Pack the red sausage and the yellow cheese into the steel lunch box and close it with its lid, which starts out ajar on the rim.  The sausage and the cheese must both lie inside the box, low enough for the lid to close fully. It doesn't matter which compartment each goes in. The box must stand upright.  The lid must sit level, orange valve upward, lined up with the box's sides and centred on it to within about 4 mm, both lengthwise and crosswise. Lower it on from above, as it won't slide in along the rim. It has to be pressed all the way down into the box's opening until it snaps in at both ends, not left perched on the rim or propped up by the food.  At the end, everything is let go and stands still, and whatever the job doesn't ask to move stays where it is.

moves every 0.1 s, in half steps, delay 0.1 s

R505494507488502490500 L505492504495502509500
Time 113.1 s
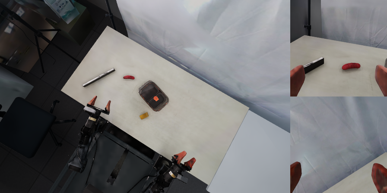C582 R568719189569479570567555450100 L427741278537514592593490464099

R509486515475504480500 L509484508492506516500
R512478520466506469500 L512474510489508522500
R512468523464506462500 L514468511490510525500
R511464525465504461493 L515470513490510528500
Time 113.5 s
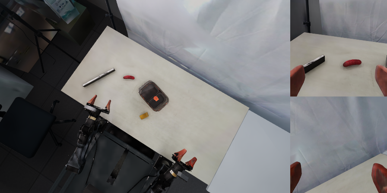C582 R569720191569483571570543443100 L428739279537522590593495463099

R510464526465504461493 L516474516488512527500
R510464529465502461494 L517476517488512527495
R510466532463500459500 L518476520488512527495
R509468536463498459500 L521478522488514527500
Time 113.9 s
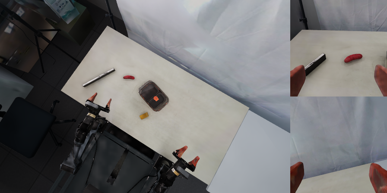C582 R571717195567486573574520436093 L430736281538532587591505459097

R508468540463496459500 L521480525488514527500
R507470545466494459495 L521482525490516525500
R506474546466492459495 L522484526488516524500
R505476548469490459495 L524484528488516521500
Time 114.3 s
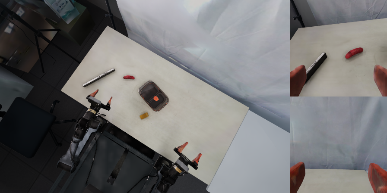C582 R573715202564490577576488436089 L433733285538545581585517451095

R503478549469488459500 L524486530488516521500
R501480552471486460500 L525488533488516521495
R500484554469486462500 L526492534486516520495
R499488558471484463495 L526494534486516520500
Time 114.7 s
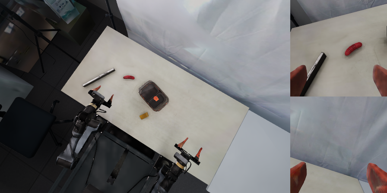C582 R573714210557493582574460445086 L436732290538556574577524442092

R499492558472484461495 L528496536488516518500
R493496562473482460495 L526500537488516518500
R489498564473480460500 L528502539486518520500
R488502565473478460500 L529506537486520520500
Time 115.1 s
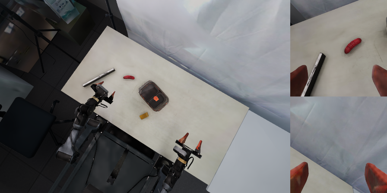C582 R574715218550498587568438460080 L440732296536566566570527434090

R485504565473476460500 L531508538486520520500
R481510567475474461494 L531512538488522518495
R479514566476472462494 L532514537488522518495
R478520565478472464495 L532518537488522518495
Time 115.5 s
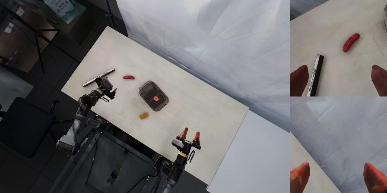C582 R572719228539505592558421480075 L443735303534575556559529425087

R475522565478470464500 L533520538488522518500
R471526564480468465500 L532524537486522517500
R470532561480466465500 L531526538486522517500
R466534560482464465494 L530530535486522517500
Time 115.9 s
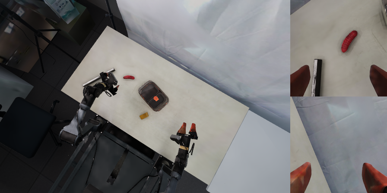C582 R570725236528513595546411499072 L447738309533582547549528418084

R464538559484464466494 L530532535487524515500
R461542556484462469495 L529536534487524515500
R460546552486460470500 L529538534487524515500
R456550547487458471500 L530542533486524514495
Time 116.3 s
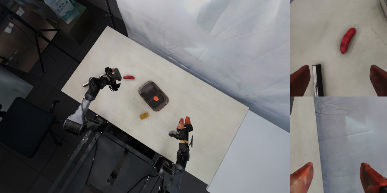C582 R564734246510523597526405519066 L451745316530589536535525410084

R453552544487458471500 L530544530486526514495
R451554540489456473494 L528548529486526514500
R449558536490456474494 L530550527486526514500
R446562531491454477494 L529552524484526513500
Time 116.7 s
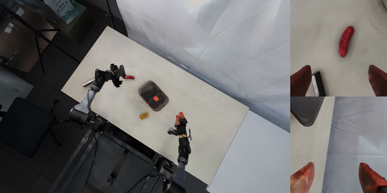C582 R558745252493531595507405532062 L455753322526593525521519404080

R444564527492452478500 L528556523484526513500
R447560521494454482500 L523554519485524511500
R452552515497460485500 L521548515487522510500
R457542511497466487500 L518540510488520508500
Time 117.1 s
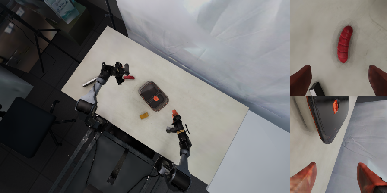C582 R550756255475539588488408537058 L458762327523596514508512401080

R470524509501476493500 L515522504493514505500
R475518508501480496495 L512518502495512503495
R476516507501482496495 L512516502495510503495
R476516507501482496500 L512516502495510503500
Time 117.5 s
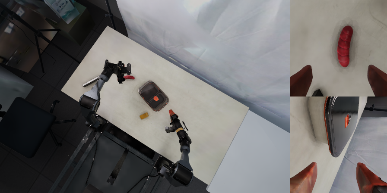C582 R546762255466542584479410537055 L460767328521597508502508400077

R478516505501484496500 L512516502495510503500
R481512505501486496500 L510512500495508503500
R482512506501486498500 L510510500495508503500
R482510506501486498500 L510510500496508502500
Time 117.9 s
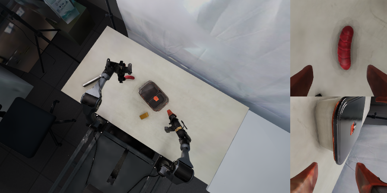C582 R544765255461544581474411537053 L461770329520598505498506400075

R482510506501486498500 L510510500497508503500
R483506504501488498500 L508508499497506503500
R488500505503492500500 L508504496499506502500
R491498505 L507500495
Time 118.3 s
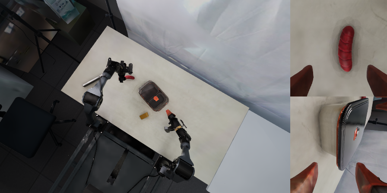C582 R543767256458546578471411536053 L461772330518598504496505400075

R492496504 L507498495
R493496505 L507498495
R493496505 L507498495
R493496505 L505498497
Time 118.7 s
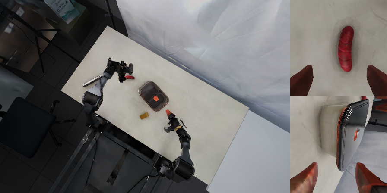C582 R542767256458546578471411536053 L461772330518598504495505400075

R493494505 L504498498
R493494505
R493496505
R495496503
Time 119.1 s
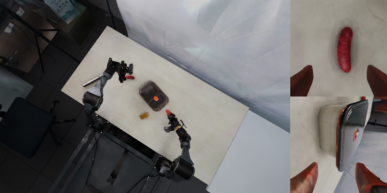C582 R542767256457545578471411535053 L462772330518598503494504400075

R495496503
R495496503
R495496503
R496496505
R496496505
R497498503
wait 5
R491506511505500504500 L511528496496502502490
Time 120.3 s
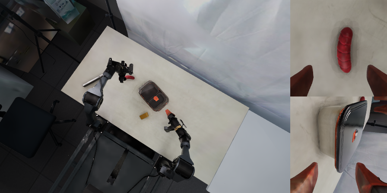C582 R542767256456544578471411535053 L462772330518598503494504400075

R483514520509500508500 L522556492492504504490
R483514520509502508500 L524558493492504504494
R484514526511504509495 L519556495495502503495
R484514529511504509495 L515552504
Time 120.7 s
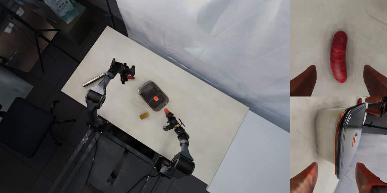C582 R539770258454540579474409531052 L464780327515599497491498400065

R482514532509504508494 L512550507500498500495
R485512531508504506500 L509550505
R487506531505504504494 L506542502
R489504530 L504532501
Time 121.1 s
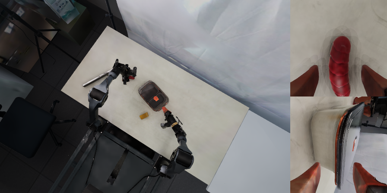C582 R536772262453536581477407528046 L466786328515599496490497400060

R490502531502502501494 L503524500
R491506529 L503518497
R496506520500502500460 L503512497500498500460
R502506510497504500461 L501510496500498500460
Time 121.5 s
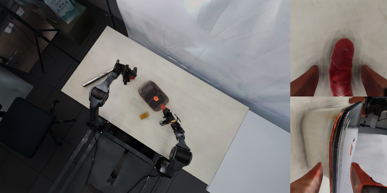C582 R533773268453533582478406525032 L466790328515599496491498400052

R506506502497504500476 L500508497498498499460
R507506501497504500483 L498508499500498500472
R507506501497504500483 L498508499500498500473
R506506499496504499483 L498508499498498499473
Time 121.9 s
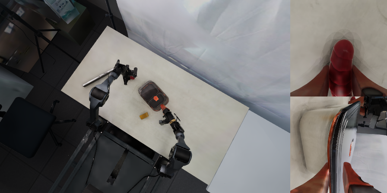C582 R532772268452532582478406525018 L467790328515599496491498400027

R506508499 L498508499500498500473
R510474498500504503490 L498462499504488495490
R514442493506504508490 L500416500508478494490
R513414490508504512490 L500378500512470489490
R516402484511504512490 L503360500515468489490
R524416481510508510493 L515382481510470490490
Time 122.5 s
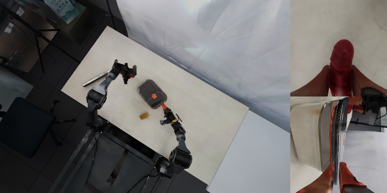C582 R534763269453527584482404521004 L467778329518598503500503400027

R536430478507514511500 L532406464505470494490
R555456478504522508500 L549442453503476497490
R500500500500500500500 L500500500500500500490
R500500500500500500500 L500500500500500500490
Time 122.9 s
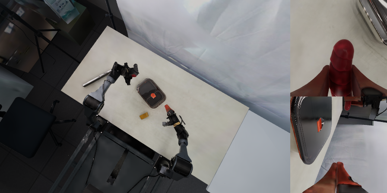C582 R538753267456521587486402517000 L473765324521598508513506401027

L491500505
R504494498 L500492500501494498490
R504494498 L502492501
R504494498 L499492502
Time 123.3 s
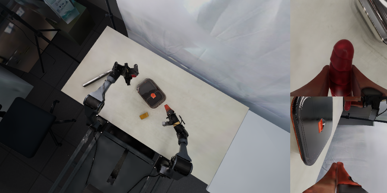C582 R537754267455522587486402517000 L472766324520598507512505401027

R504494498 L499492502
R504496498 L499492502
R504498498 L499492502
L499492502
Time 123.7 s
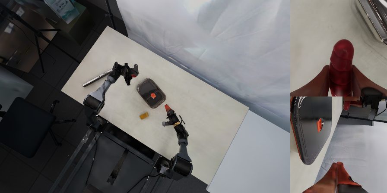C582 R537753267456521587486402517000 L472766324520598507512505401027

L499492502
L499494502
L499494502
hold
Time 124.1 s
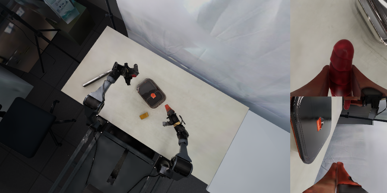C582 R538753267456521587486402517000 L473765324520598508513505401027

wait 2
R488526498494500498516
R480552499491498495516
R473568501488498493528
R475574502488500493518
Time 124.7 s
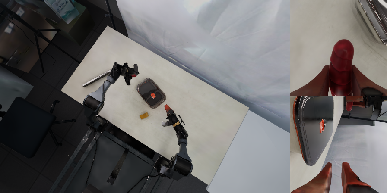C582 R536756267455523587485403518019 L473765324521598508513506401027

R480566502488502493509
R489548501491502495500
R490540502491502495516
R490538502491500495516
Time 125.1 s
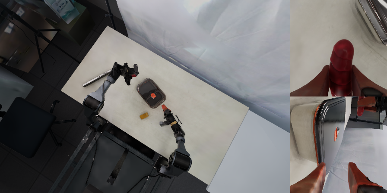C582 R533763267456527585483404522036 L472765324520598508513506401027

R490540502491500495509
R492538501492500494500
R493536502494502495500
R493534502494502495500
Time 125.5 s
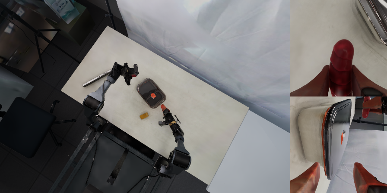C582 R532767267456530584481405524048 L472765324520598508513506401027

R492534501493502496500
R493532499493500496500
R496526499493500496500
R497522497495500496500
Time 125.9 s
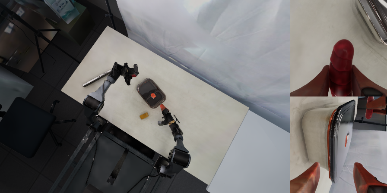C582 R531769267456531584481405525048 L472765324520598508513506401027

R498518499
R497518500
R496516499
R496516499
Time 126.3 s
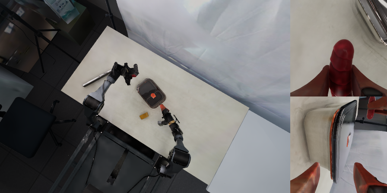C582 R531770267456532584480405525048 L472765324520598508513506401027

R496516499
R497516500
R497516500
R497516500
R497516500
R497514500
R498512499
R500508500
R500506500
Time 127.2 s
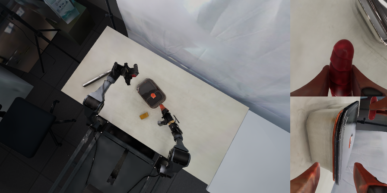C582 R531771267456533584480406526048 L472765324520598508513506401027

R500506500
R500506500
R500506500
R500506500
R500506500
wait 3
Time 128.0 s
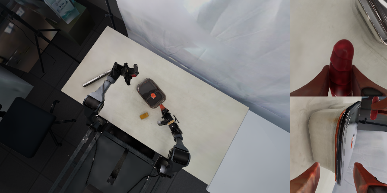C582 R531772267456533584479406527048 L472765324520598508513506401027

hold
R494502511
R489504520
R490504525
R495498522
R496496520502502501495
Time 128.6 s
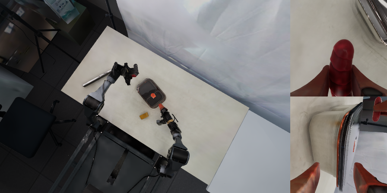C582 R529773268456535583479406528048 L472765324520598508513506401027

R496496520502502501495
R495496522
R494496523
R494496523
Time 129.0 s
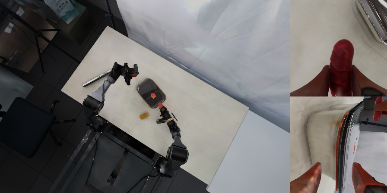C582 R528774271457535583479406528044 L472765324520598508513506401027

R498496519
R500494513502500501460
R501494508502500501460
R502494507502500501472
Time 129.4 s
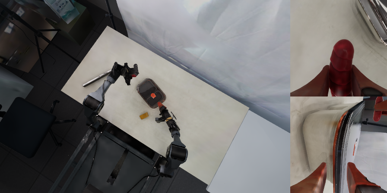C582 R527774273457534583479406527029 L472765324520598508513506401027

R503504503497502500483
R503504503497502500484
R503504503497502500484
R503506503
R503504503
R503504503
R504504501
R504506501
R504504501
R504504501
R504504501
R504506501
R503504503
R503504503
R504506501
R504504501
R509504495
R516502487
R515492481
R519484477499500502490
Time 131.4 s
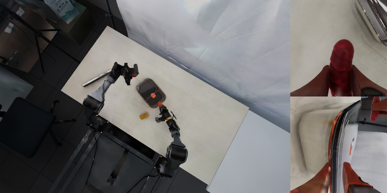C582 R527772273456533584479406526018 L472765324520598508513506401027

R519460480503500505490
R516440484508500509490
R509420489511500512490
R506408492514500511490
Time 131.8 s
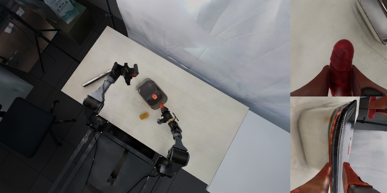C582 R530768270456532584481405526017 L472765324520598508513506401027

R512408492517502511490
R519412490517504511486
R546428486515516507486
R565440484513526506487
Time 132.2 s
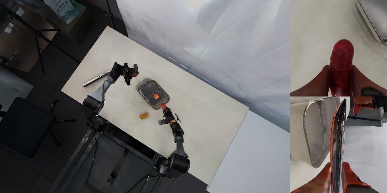C582 R533758269458527587486404523015 L472765324520598508513506401027

R554454488512522505490
R563462490510526503490 L522500479497496500490
R569466489510528500490 L546498460497492500490
R575468487508530499490 L559498447496490499490
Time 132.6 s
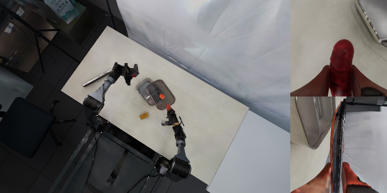C582 R542755267470525592491403524015 L474765323520598508515505401027

R583468488510532498490 L566496443496490499490
R584468486510534498490 L567496444497488497490
R581468487510534498490 L563496446498488499490
R581468487510534498490 L566496445498488499490
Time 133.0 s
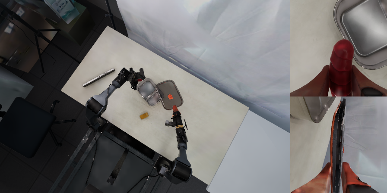C582 R554754265487526596495403525015 L484764314520598507520503402027

R581466487510534498490 L563496446497488500490
R577466488511530496490 L559494450497488500490
R556468492511522496490 L545494467498492499490
R548468493511518496490 L536498472497492500490
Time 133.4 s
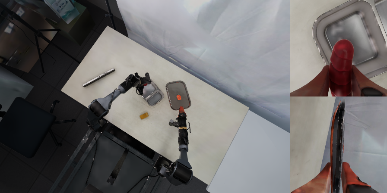C582 R566754263504526596499404526015 L494763305520598508526503404027

R542468493511516496490 L532502474496494502490
R540468492510516498490 L529502477496494502490
R536468494510514498490 L528504476
R531468494509512495490 L521504481497496503490
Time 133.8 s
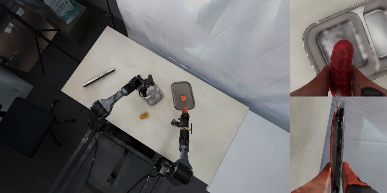C582 R572754262513526596501404526015 L499763301521598508530502405027

R527468496509510495490 L518504484
R525466498509508495490 L516504487
R525466498511508496490 L516504487
R525466498512508495490 L516504487499498502490
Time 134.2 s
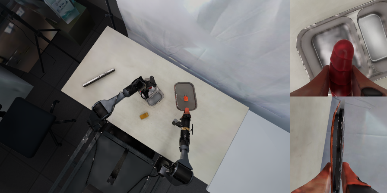C582 R575754261518527595502404527015 L502762299520598508532501405027

R521464499512506495490 L513506487
R517464501512504495490 L509506492
R512466502511502496490 L505506497
R509466502512502495490 L504506498
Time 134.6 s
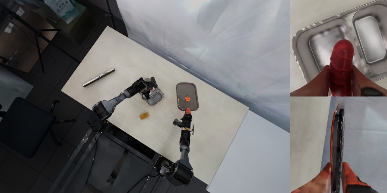C582 R577754260521527594503404527015 L504762297520598508533501406027

R507466504512502495490 L506506499
R507466504512500495490 L503506500
R505466504509500495490 L503504500
R505466504511500496490 L503504500
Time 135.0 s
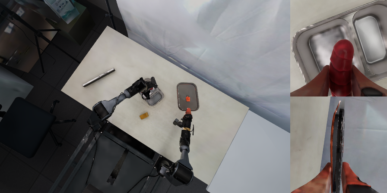C582 R578754260522527594503404527015 L504762297520598508533501406027

R505466504511498496490 L503504500
R503464505512498495490 L504504501
R503464505512498495490 L503504500
R503464505512498495490 L503504500
R503464505512498495490 L503504500
R503464505512498495490 L503504500
R502464504512498495490 L509522502496486505490
R502464504512498495490 L515536504494470508490
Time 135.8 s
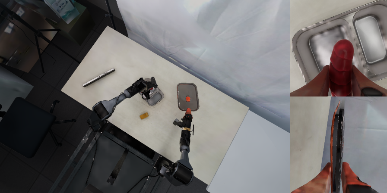C582 R578754260522527594503404527015 L504763297520598508534501406027

R503464505512498495490 L516548503492458509490
R503464505512498495490 L513552503492454509490
R502464504512498495490 L512558502494460508490
R503464505512498495490 L512562502495466506490
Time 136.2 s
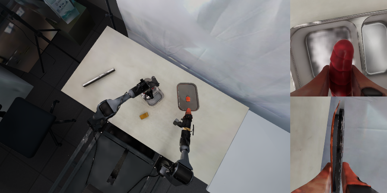C582 R578754260522527594503404527015 L506770298513599509553500415027

R502464504512498495490 L510572500497478503490
R503464505512498495490 L510576500500488500490
R503464505512498495490 L511568496
R502464504512498495490 L509558489
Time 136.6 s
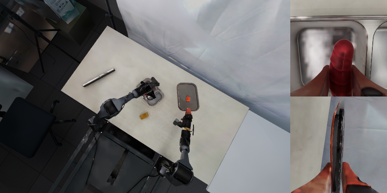C582 R578754260522527594503404527014 L508781298510599509563500422027

R502464504512498495490 L510542485
R503464505512498495490 L511532483
R503464505512498495490 L507522488500500500516
R502464504512498495490 L505516491499500502516
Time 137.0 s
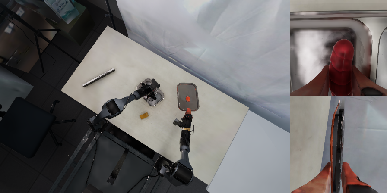C582 R578754260522527594503404527014 L509787297510599509563501423027

R502464504512498495490 L501512493499502502513
R503464505512498495490 L501510493
R503464505512498495490 L501508493
R503464505512498495490 L502508494
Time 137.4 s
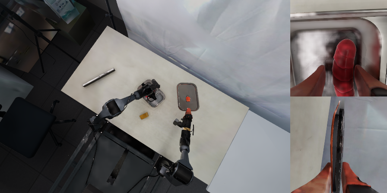C582 R578754260522527594503404527014 L509788296510599509563501423041

R502464504512498495490 L502510494
R502464504512498495490 L500470497
R502466504511498496490 L498434499
R501468506511498496490 L498396499502502494500
R501468506511498496490 L498372496505500491500
R501470506511498496490 L492392472506504489506
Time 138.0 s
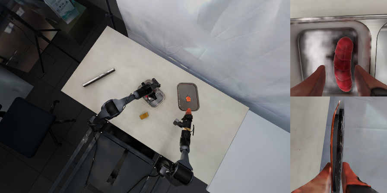C582 R579754260522526594503404526014 L509778296511599510563501423041

R501470506509498495490 L486420447504506493506
R501470506509498495490 L485458449501506496500
R501470506509498495490 L481488438499504502509
R501470506509498495490 L478502430497504503509
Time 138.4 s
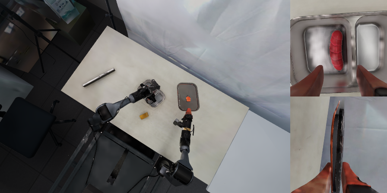C582 R579754260522526594503404526014 L508765290515598512561500421048

R501470506509498495490 L475506417499506502505
R501474506508498496490 L486502442
R502478504508498496490 L485502443500504500509
R503486503 L483502436500506500509
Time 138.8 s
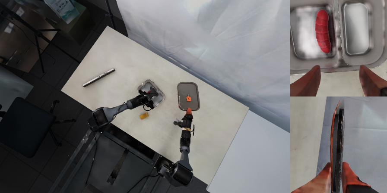C582 R579751260522524595502403524014 L505766278514599510559500419056

R502492501 L476504423500506500505
R502496501 L485502443
R502496501 L485502443500504500509
L483504436500504500509
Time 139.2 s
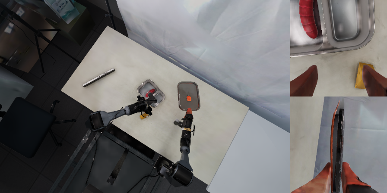C582 R579750261522522595501403523014 L501767267513599509556500417064

L477504427500506503505
L483504442
L484502453500504500509
L486502460500504500508
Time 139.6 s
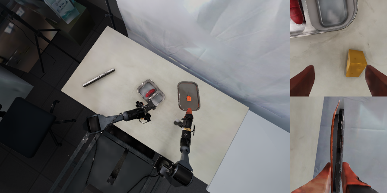C582 R579750261522522595501403522014 L499767257511599508554501416073

L488502461
L490502465
L490502474
L491502480
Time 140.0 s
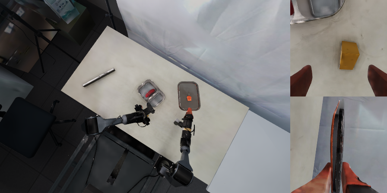C582 R579750261522522595501402522014 L497768251511599508553501415078

L492502481500502500500
L494500482
L494500482
L491500482
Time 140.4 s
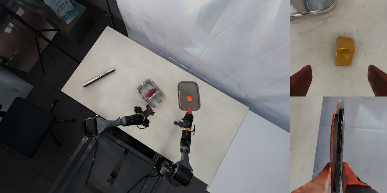C582 R579750261522521595501402522014 L496768248511599508552501415078

L492502488
L494500495
hold
hold
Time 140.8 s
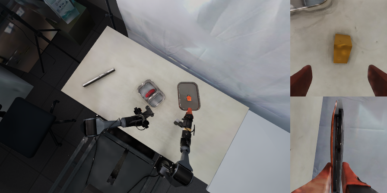C582 R579750261522521595501402522014 L495768246511599508552501415078

hold
L512526502501508498493
L526554506501514498493
L531564507500516500500
L522570508500512503500
L513570506500508503500
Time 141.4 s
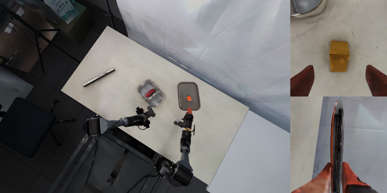C582 R579750261522521595501402522014 L499774247513599508547501412072

L508566506499502502493
L506562508499502502493
L504548508499500502495
L502538507
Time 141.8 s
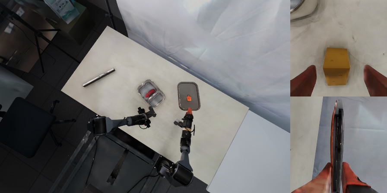C582 R579750261522521595501402522014 L501783247513599507545501411066

L499530504
L497526503
L496518505500500503460
L496514505500500503460
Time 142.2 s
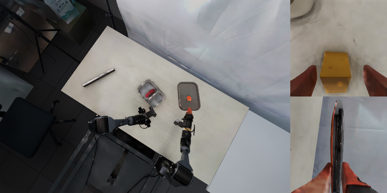C582 R579750261522521595501402522014 L501787247513599507545500411058

L496510505500500503460
L496510505500500503466
L496510505500500503467
L495512503500500503467
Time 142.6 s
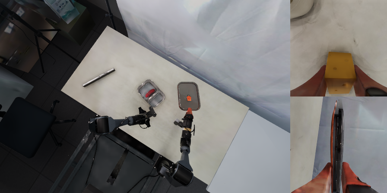C582 R579750261522521595501402522014 L501787247513599507545500411033

L495512503
L496466505500490503490
L496422505500480503490
L498386506499474502490
L501368508500472500490
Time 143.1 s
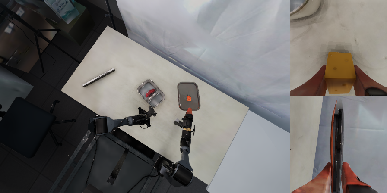C582 R579750261522521595501402522014 L501781248512599508550501414033

L510388526501476498490
L518412544501478498490
L527448564501486498490
L537474577503492497490
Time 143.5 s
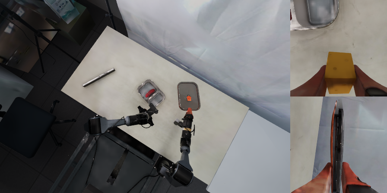C582 R579750261522521595501402522014 L504763251513599510561500421033

L537496577503498497490
L537504577
L540504577503500497490
L540504574
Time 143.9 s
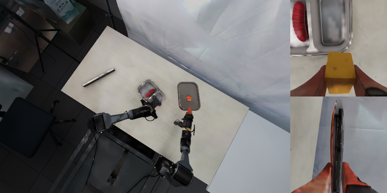C582 R579750261522521595501402522014 L511761264516598513563500422033

L528504551500500497490
L521504543
L519502537498502499490
L520502535
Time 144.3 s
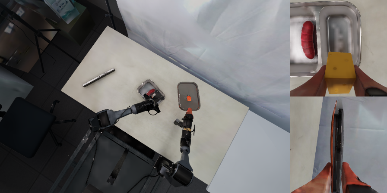C582 R579750261522521595501402522014 L516761273517597514563500422033

L519504531498500499490
L514504524
L512504520
L509502518497500497490
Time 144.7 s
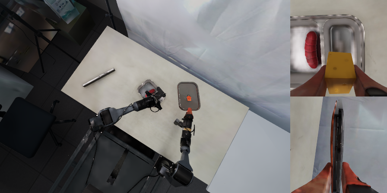C582 R579750261522521595501402522014 L519762278519597515563500422033

L509502518
L510502516
L512502517
L508504512
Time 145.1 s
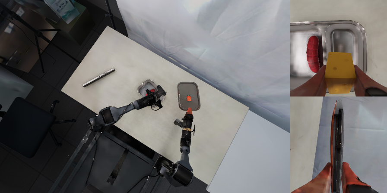C582 R579750261522521595501402522014 L520762281520597515563499422033

L503504505
L500504503
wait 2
L514528499496498502490
L528556497495494503490
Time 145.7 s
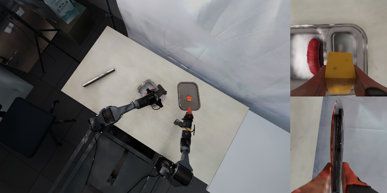C582 R579750261522521595501402522014 L521762282520597515563499422033

L534566497495492506490
L528572497495492506490
L522574495495496509490
L514570496495498509490
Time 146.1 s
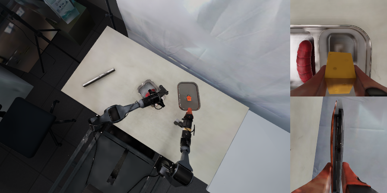C582 R579750261522521595501402522014 L524773282515598512566500425033

L510566498496500507490
L507554498496500505490
L508544499497500503490
L510528498500500500514
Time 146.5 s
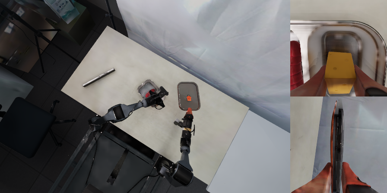C582 R579750261522521595501402522014 L524784282509599510566502425033

L508512499500500497511
L508502499500500497509
L507502498
L504502498
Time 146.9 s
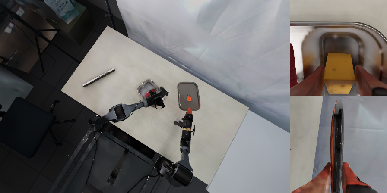C582 R579750261522521595501402522014 L524786282509599510566502425042

L504502498
L504472498501500496500
L504442498502500491500
L504430498503500490500
R480500499499490502490 L501414498506500487500
R460502498497478500490 L497412500507500485500
R447502498497472500490 L494414501506500484500
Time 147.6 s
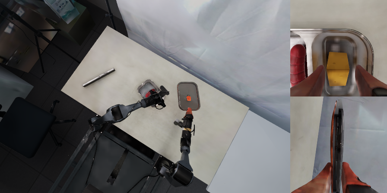C582 R578750261520522596500403522014 L526775282515598513566499425042

R440500497500468500490 L470430514505500488486
R439496496502466501490 L451446527504500493486
R441496493500468503490 L440458538504500495493
R442498491500468503490 L436464543505500497484
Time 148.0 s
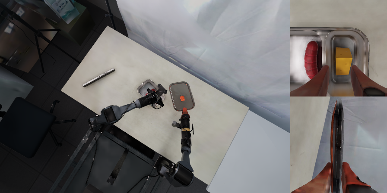C582 R569750261502523597496403523014 L521764284521597515566498425030

R442500491499468502490 L434466542504500495485
R441498493499468502490 L433468543504500495492
R458498497500478503490 L453478531
R460496498500478503490 L453478531503500497484
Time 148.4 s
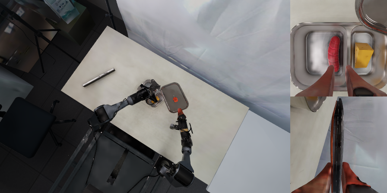C582 R560751260485524596492403523014 L510759291521596518566499425015

R457496498500476503490 L446476534503502497484
R450498498499472502490 L434470539504502495500
R461500497499480502490 L452476530
R451502496499474502490 L476486517
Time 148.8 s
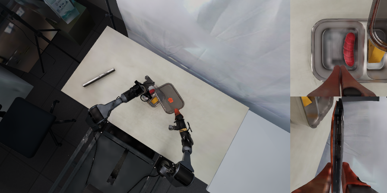C582 R554750260473524593489403521014 L500755297522596519566500425000

R434504498497466503490 L496494505
R423508512497464503490
R423512522497470503490 L503498497
R438512524497480503490 L503498497
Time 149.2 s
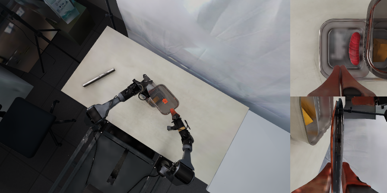C582 R545751260458524587485403520014 L498754298522595520566500425000

R456512526497490503490 L503498497
R466512526 L503498497
R473512527 L503498497
R480512525
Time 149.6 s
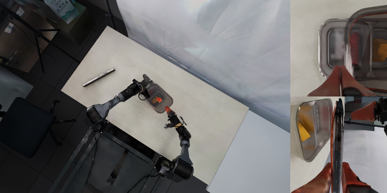C582 R538752263451524584484403519014 L498754298523595519566500425000

R488512521497504497490
R490510518
R490510518
R490510518
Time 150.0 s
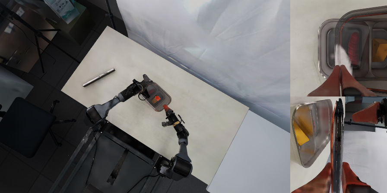C582 R534754267451525583484403520014 L498754298523595519566499425000

R490510518
R494508513
R496506507
R499506504
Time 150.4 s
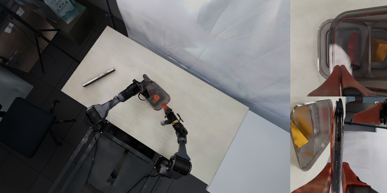C582 R533754269451525583484403520014 L498754298524595519566499425000

R500506503
R500506503
R500506503
R500506503
R500506503
R500504503
hold
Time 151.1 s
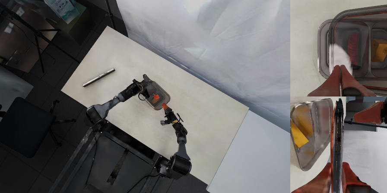C582 R533755269452526584484403520014 L498754298524595519566499425000

hold
hold
hold
R488512508500502503490
R479524516502502504490
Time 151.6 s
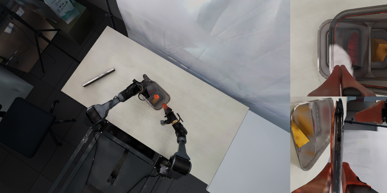C582 R533755269452526584484403521014 L498754298524595519566499425000

R476532519505502504490
R476530519506502505490
R479522516509502505490
R481514513509502505490
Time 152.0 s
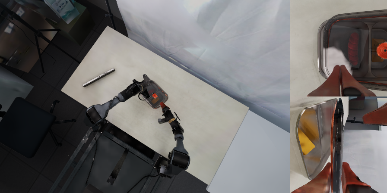C582 R530761272454525585486403521014 L498754298524595519566499425000

R488512508507500504490
R491516505
R492516504
R491516505502498501490
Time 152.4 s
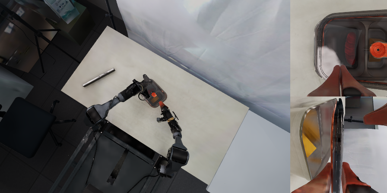C582 R528763274454521586488402518014 L498754298524595519566499425000

R489516507
R488514508
R491512505494498495514
R492512501488498490506
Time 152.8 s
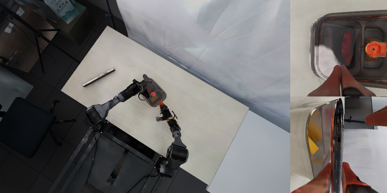C582 R527765275454520586488402516015 L498754298524595519566499425000

R493514499480498486508
R494510498478498482500
R494506498478498482507
R495506496477498481506
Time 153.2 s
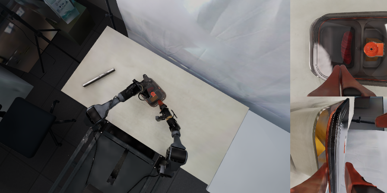C582 R527767276456531584482405525024 L498754298524595519566499425000

R499504494480498483507
R502504491481498485500
R507500485488498490500
R514496480494498492500
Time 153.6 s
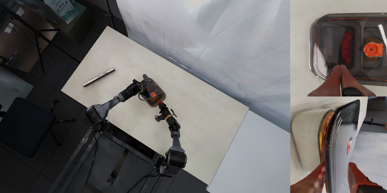C582 R527768275458543580474410535032 L498754298524595519566499425000

R515494479
R516496477
R518500476
R515500476
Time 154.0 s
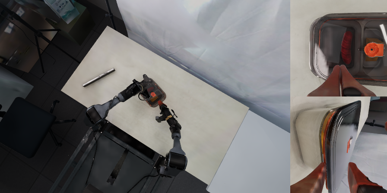C582 R528767274459545579471411535032 L498754298524595519566499425000

R515500476
R513498475
R509498479
R504500483
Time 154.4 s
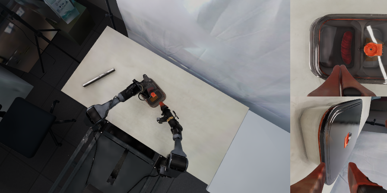C582 R530766272459545580471411535032 L498754298524595519566499425000

R501504486
R501504486
R501504486
R500504487
R500506487
R502506488
R500506487
R500506487
R500506487
R502506488
R502506488
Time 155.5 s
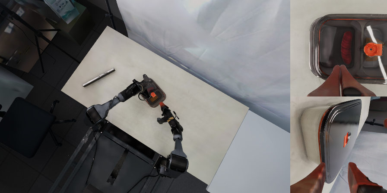C582 R530766271459545580471411535032 L498754298524595519566499425000

R500504490
R500502490
R501502493
R501502493
R501502493
R501502493
R501502493
R501502493
R502502494
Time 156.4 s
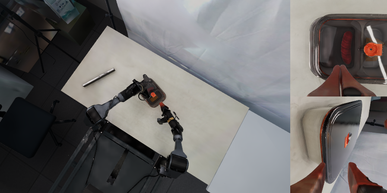C582 R530766270459545579471411536032 L498754298524595519566499425000

R501502496
hold
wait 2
R501514498505500507508
R501528498511502512508
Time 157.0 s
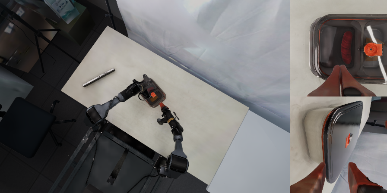C582 R530766270458545579471411536034 L498754298524595519566499425000

R502538501514502511511
R502540507515504510507
R499530517512504507500
R494522526506502505500
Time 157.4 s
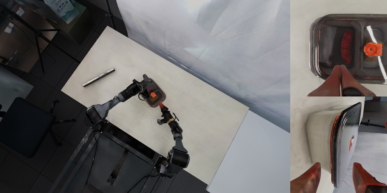C582 R530770269456538581477408530045 L498754298524595519566499425000

R488518534
R481512542
R486508533503500500460
R493508521500502500460
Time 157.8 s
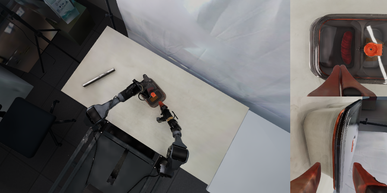C582 R529773273456534583479406528045 L498754298524595519566499425000

R498510512498502499469
R501512508497502497484
R501510508498502499485
R501510508498502499485
R501500508
R500490510
R500482510
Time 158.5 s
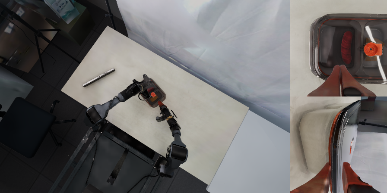C582 R527772275455533583480406527017 L498754298524595519566499425000

R498474512
R494474516
R491476521
R490482525
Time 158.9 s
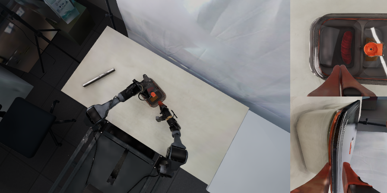C582 R527771275456535582480407529017 L498754298524595519566499425000

R488484527
R488486524
R488488524
R487490525
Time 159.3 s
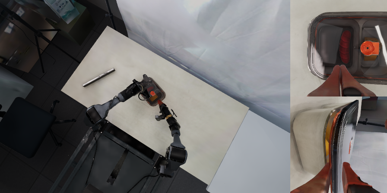C582 R526770277456535582479407529016 L498754298524595519566499425000

R488492524
R492492519
R496494515
R497496513
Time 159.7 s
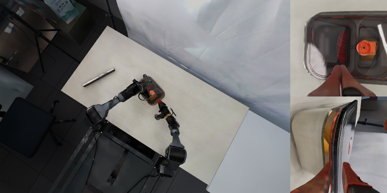C582 R525769278456535583478407528016 L498754298524595519566499425000

R497496513
R497494513
R497496513
R497494513
R497496513
R497496513
R497496513
R497496513
R497496513
R497496510
R499496507
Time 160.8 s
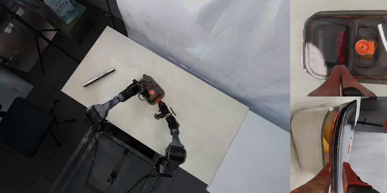C582 R525769279456535583479406528016 L498754298524595519566499425000

hold
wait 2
R503488500503502503490 L494508529500500503500
R503476497506502505490 L489514558
R503466497508500506490 L485522581499500504500
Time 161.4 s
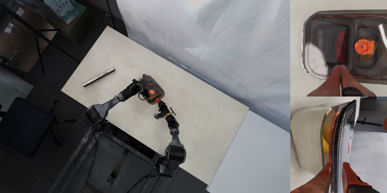C582 R525769280456534583479406528016 L498754300524595520566499425000

R499468494508500506490 L488520562
R501462493509500508490 L487522559
R503458490512500507490 L488522565499500504500
R503452490514500509490 L486526577498502506500
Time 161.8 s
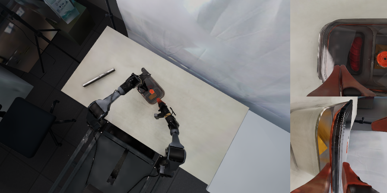C582 R524767280456533584481406527016 L496757311522595520566500425000

R505456491514500509490 L486522561498500506500
R509462486512500507490 L484528557496502507500
R512466479511500506490 L487536559496502507500
R512472479508500506490 L489534551495502506500
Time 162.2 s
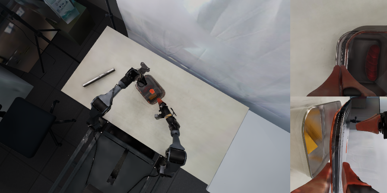C582 R525762279455527585484404522015 L494760321520596520566501425000

R514476473509498505490 L490548534492500506500
R518480466509498505490 L494560516490500510500
R523486457507496504490 L501570506488500511500
R525492451507496501490 L501576498487500510500
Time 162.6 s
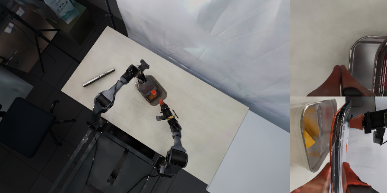C582 R528760276455523586489403520015 L492769328517597516566501425000

R525494448506494499490 L506556487490500510500
R523496447507494498490 L513536477492500506500
R513492462507494498490 L520518470495500503500
R503490474507496498490 L523510462495500503500
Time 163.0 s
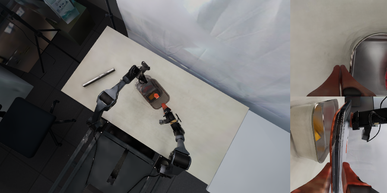C582 R533760269455522586489402519015 L493777327513598512566500425000

R497488485506496499490 L522508458496500505500
R495490488 L521508455495500506500
R496490489 L521506453495502506500
R496490489 L520502454495500506500
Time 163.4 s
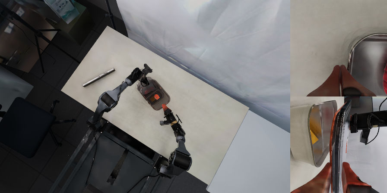C582 R533760268454521586489402518015 L496777322512599511566500425000

R496490489 L511486468499500502500
R496492489 L502470481503500500500
R496490489 L495442491508500494500
R496492492 L494424492510500490500
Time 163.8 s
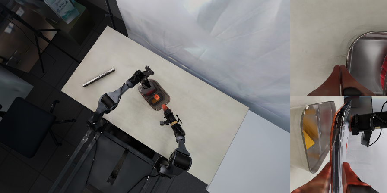C582 R533760268454521586489402518015 L499775318513599511566500425000

R498494493 L494428495510500490500
R498494493 L498438475509500492500
R498494493 L498450452506500492500
R498494493 L500458440505498494500
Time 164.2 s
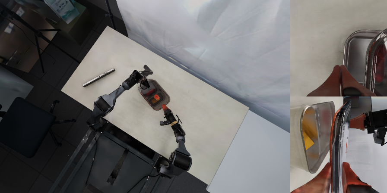C582 R533759268454521586489402518015 L498763315518597516566500425000

R498494493 L504464441505500494500
R498494493 L505472450504498495500
R498496496 L503480458
L501486467503498497500
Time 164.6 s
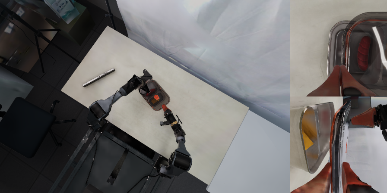C582 R533759267453520586489402517015 L498758307522596517566499425000

L500488474
L501490480
L502490481
L501490483
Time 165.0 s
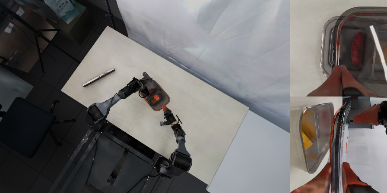C582 R533759267453520586489402516015 L498755301523596517566498425000

L501492483503500500500
L500492484
L502494488
L502496494
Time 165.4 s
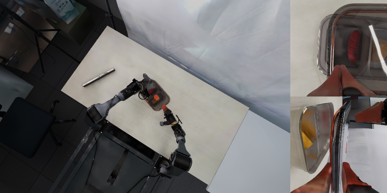C582 R533759267453520586489402516015 L498754299523596518566498425000

hold
hold
hold
hold
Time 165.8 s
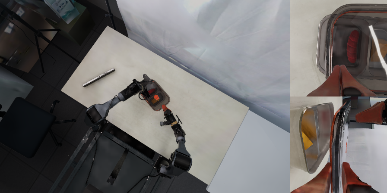C582 R533759267453520586489402516015 L499754298523596518566498425000

hold
hold
hold
R491502511500502500490
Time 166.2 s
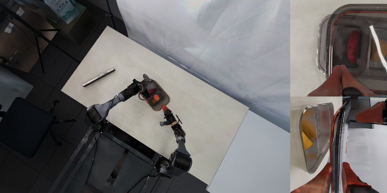C582 R533759267453520586489402516015 L499754298523596519566499425000

R479504522500504500490
R473506532498508499490
R471508538498508499490
R482516534497508497490
R490522528495508496490
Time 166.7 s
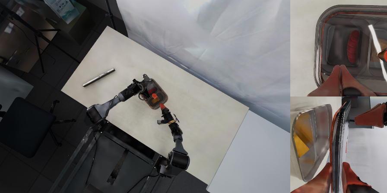C582 R528759270455519587489402516015 L499754298523596519566499425000

R498530519494506495490
R501532514492504494490
R502534510492502494490
R502530510494502495490
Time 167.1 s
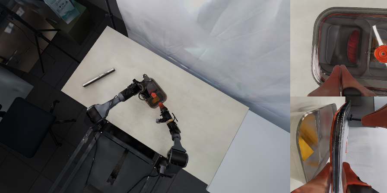C582 R527762272457522587487403519015 L499754298523596519566499425000

R502524510495502496490
R501522511495502496490
R500522510495502496490
R500522510494502495490
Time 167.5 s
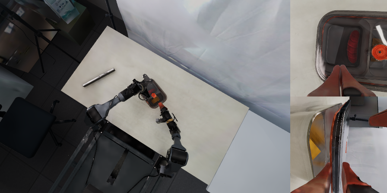C582 R528766272457525587486403521015 L499754298523596519566499425000

R497518513495502496490
R496514517
R497510516
R500508513
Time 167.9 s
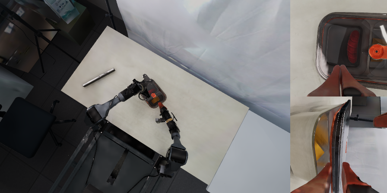C582 R527767272458526587485404522015 L499754298523596519566499425000

R500508510
R500508510
R500508510
R500508510
R501508508
R501506506
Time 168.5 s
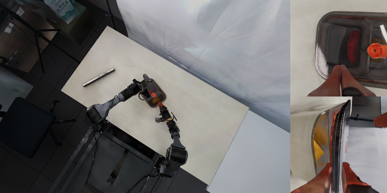C582 R527768273458527587485404522015 L499754298523596519566499425000

R500504503
hold
hold
hold
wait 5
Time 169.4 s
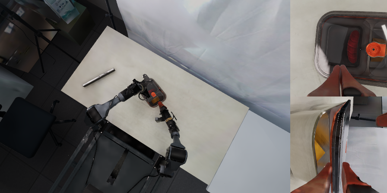C582 R527768274458527587484404523015 L499754298523596519566499425000

R499502502 L504524517497500503500
R496500505 L509546536494500508500
R497500503 L512546536494500508500
L511556543492500509500
L512560546490500512500
L510560542490500512500
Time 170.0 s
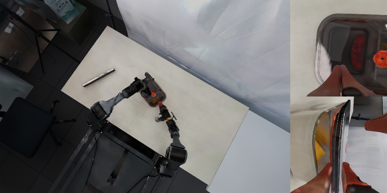C582 R527768274459528587484404523015 L500760303520597517566500425000

L505556532490500510500
L500544516492500506500
L499536507495500503500
L500530503
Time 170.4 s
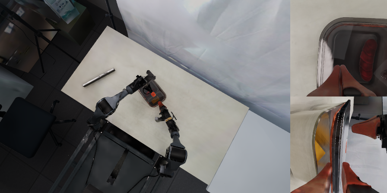C582 R527768274459528587484404523015 L502769308514598514566501425000

L500530503
R499500502494500498514 L499526502
R499500502489500494505 L497522500
R499500502485500490507 L497516500
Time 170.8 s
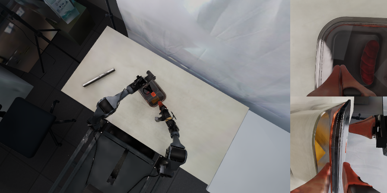C582 R527768274459528587484404523017 L502772308514598514566501425000

R498500499485498487500 L497516500
R497500497485498487507 L497514500
R497500497482498488506 L497514500
R499500494483498489507 L496514499
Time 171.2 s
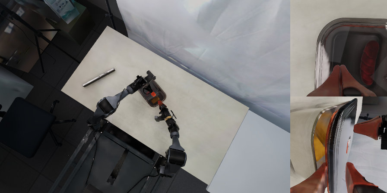C582 R527768275461538584478408531027 L502772309515598514566501425000

R503500490485498490500 L497514500
R508500481491498492500 L497514500
R513498477495500496500 L496514499
R514496473 L496514499
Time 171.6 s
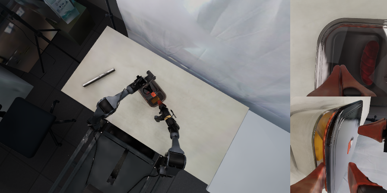C582 R527768274462544581474411536032 L502772309515598514566501425000

R521500468 L497516500
R522498467 L497514500
R521496465 L496514499
R512488476497498500489 L496514499
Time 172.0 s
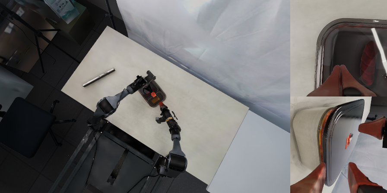C582 R530767271463545581473411537032 L502772309515598514566501425000

R503484484497498500489 L496516499
R490494502497500500483 L496516499
R485506521497500500488 L496516499
R479518537497502497484 L496516499
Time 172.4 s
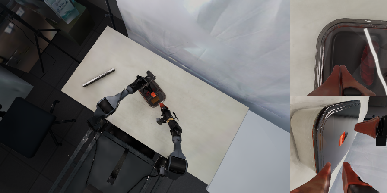C582 R530764271462544581474410536014 L502772309515598514566501425000

R474528544496502499489 L496516499
R484536529494502498500 L496514499
R495536512 L496512499
R503536500 L496512499
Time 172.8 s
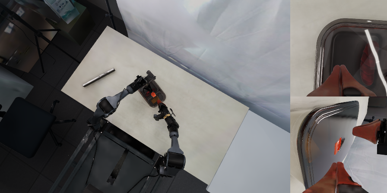C582 R525766277461544581474410536000 L502772309515598513566500425000

R507534495 L496510499
R504532495 L498504499
R502530494 L498504499
R499530494 L498510499
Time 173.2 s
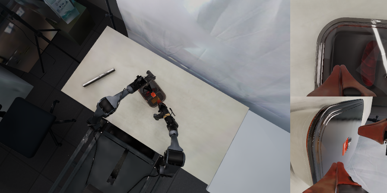C582 R526770278463545581473411537000 L502773309515598513566500425000

R501530493 L498514499
R499536492 L498522499
R500540490 L498528499
R502546488493500499500 L497534497
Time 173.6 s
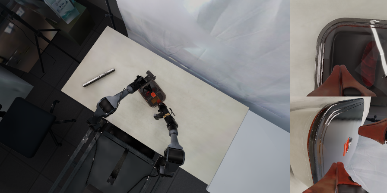C582 R526771279462542582474410534000 L502773309515598513566500425000

R504550485491500498500 L497540497
R504548485491500498500 L495538496
R503542484490500497500 L494538495
R503542484490500497500 L492538494496500505500
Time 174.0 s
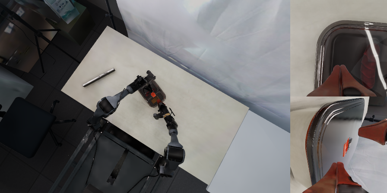C582 R525772279462540583475409533000 L503773309517598514566500425000

R504542483488500495500 L492538494495500506500
R507508479488500495500 L492508494495500506500
R508474475487500497500 L491478492495500506500
R514454457487500497514 L489456485496500505514
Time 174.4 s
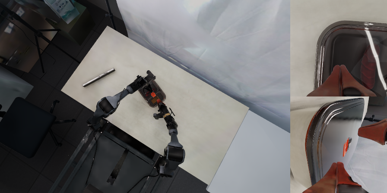C582 R525772279462541583474409533000 L503773309517598514566500425000

R520440447491500498510 L488432480500500500509
R532456433493502499524 L492418472505500494530
R534474430491502498517 L496412471510500488524
R532488433493502496509 L494426466510500488514
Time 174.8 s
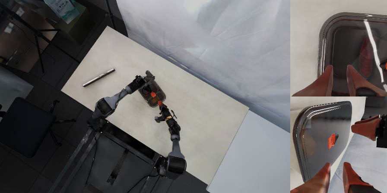C582 R528761272461543582474410535022 L500767307515598513566500425025

R521498453494500498500 L498450475508500491500
R517500457496500499518 L501458480508500491527
R515498460496500502518 L502458481508500491527
R513496459496500502510 L502458481508500491514
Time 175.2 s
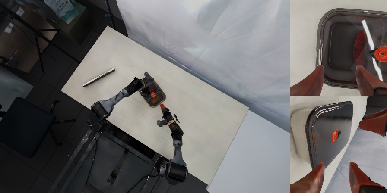C582 R531758266462544582473411536039 L499762302518597514566499425051

R511498465 L503458484508500491500
R508500468 L503462487508500491500
R509500471 L503464490508500491500
R509500471 L503464490509500492500
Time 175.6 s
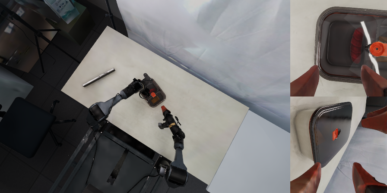C582 R533756262462544582473411536045 L498759300520597515566499425059

R509502471 L505464488508500494500
R506504474 L503466490508500494500
R503506477 L505470494508500494500
R501506483 L503474497507500495500
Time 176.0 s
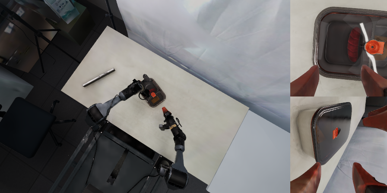C582 R534755260462544582473411536045 L498757298521596516566498425059

R500508484 L504476501507500495500
R501508486 L504476501507500495500
R501510486 L504476501507500495500
R501510486 L504476501507500495500
R500510487 L504476501507500495500
R500508487 L504476501507500495500
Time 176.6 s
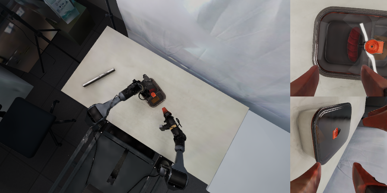C582 R534755260462544581473411536045 L498757298522596517566498425059

R500508487 L504480501505500497500
R503510487 L502488501
R503510487 L502494501
R500510487 L502494501
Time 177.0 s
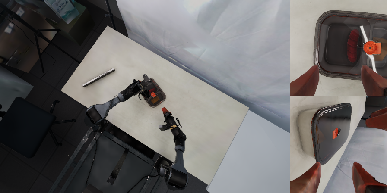C582 R534755260462544582473411536045 L498754298523596519566499425059

R500510487 L502494501
R500510487 L502494501
R500510487 L502494501
R500510487 L502494501
R500510487 L502494501
R500508490 L502496501
R501504493
hold
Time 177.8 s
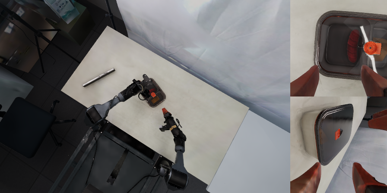C582 R534756258462545581473411537045 L498754298523595519566499425059

hold
hold
hold
hold
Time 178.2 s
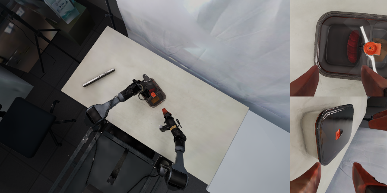C582 R534756258462545581474411537045 L498754298523595519566499425059

hold
hold
hold
hold
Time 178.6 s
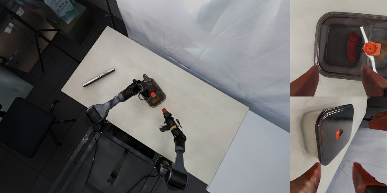C582 R534756258462545581474411537045 L498754298523595519566499425059

hold
hold
hold
hold
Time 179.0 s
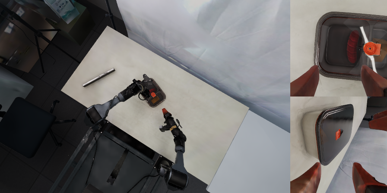C582 R534756258462545581474411537045 L498754298523595519566499425059

done
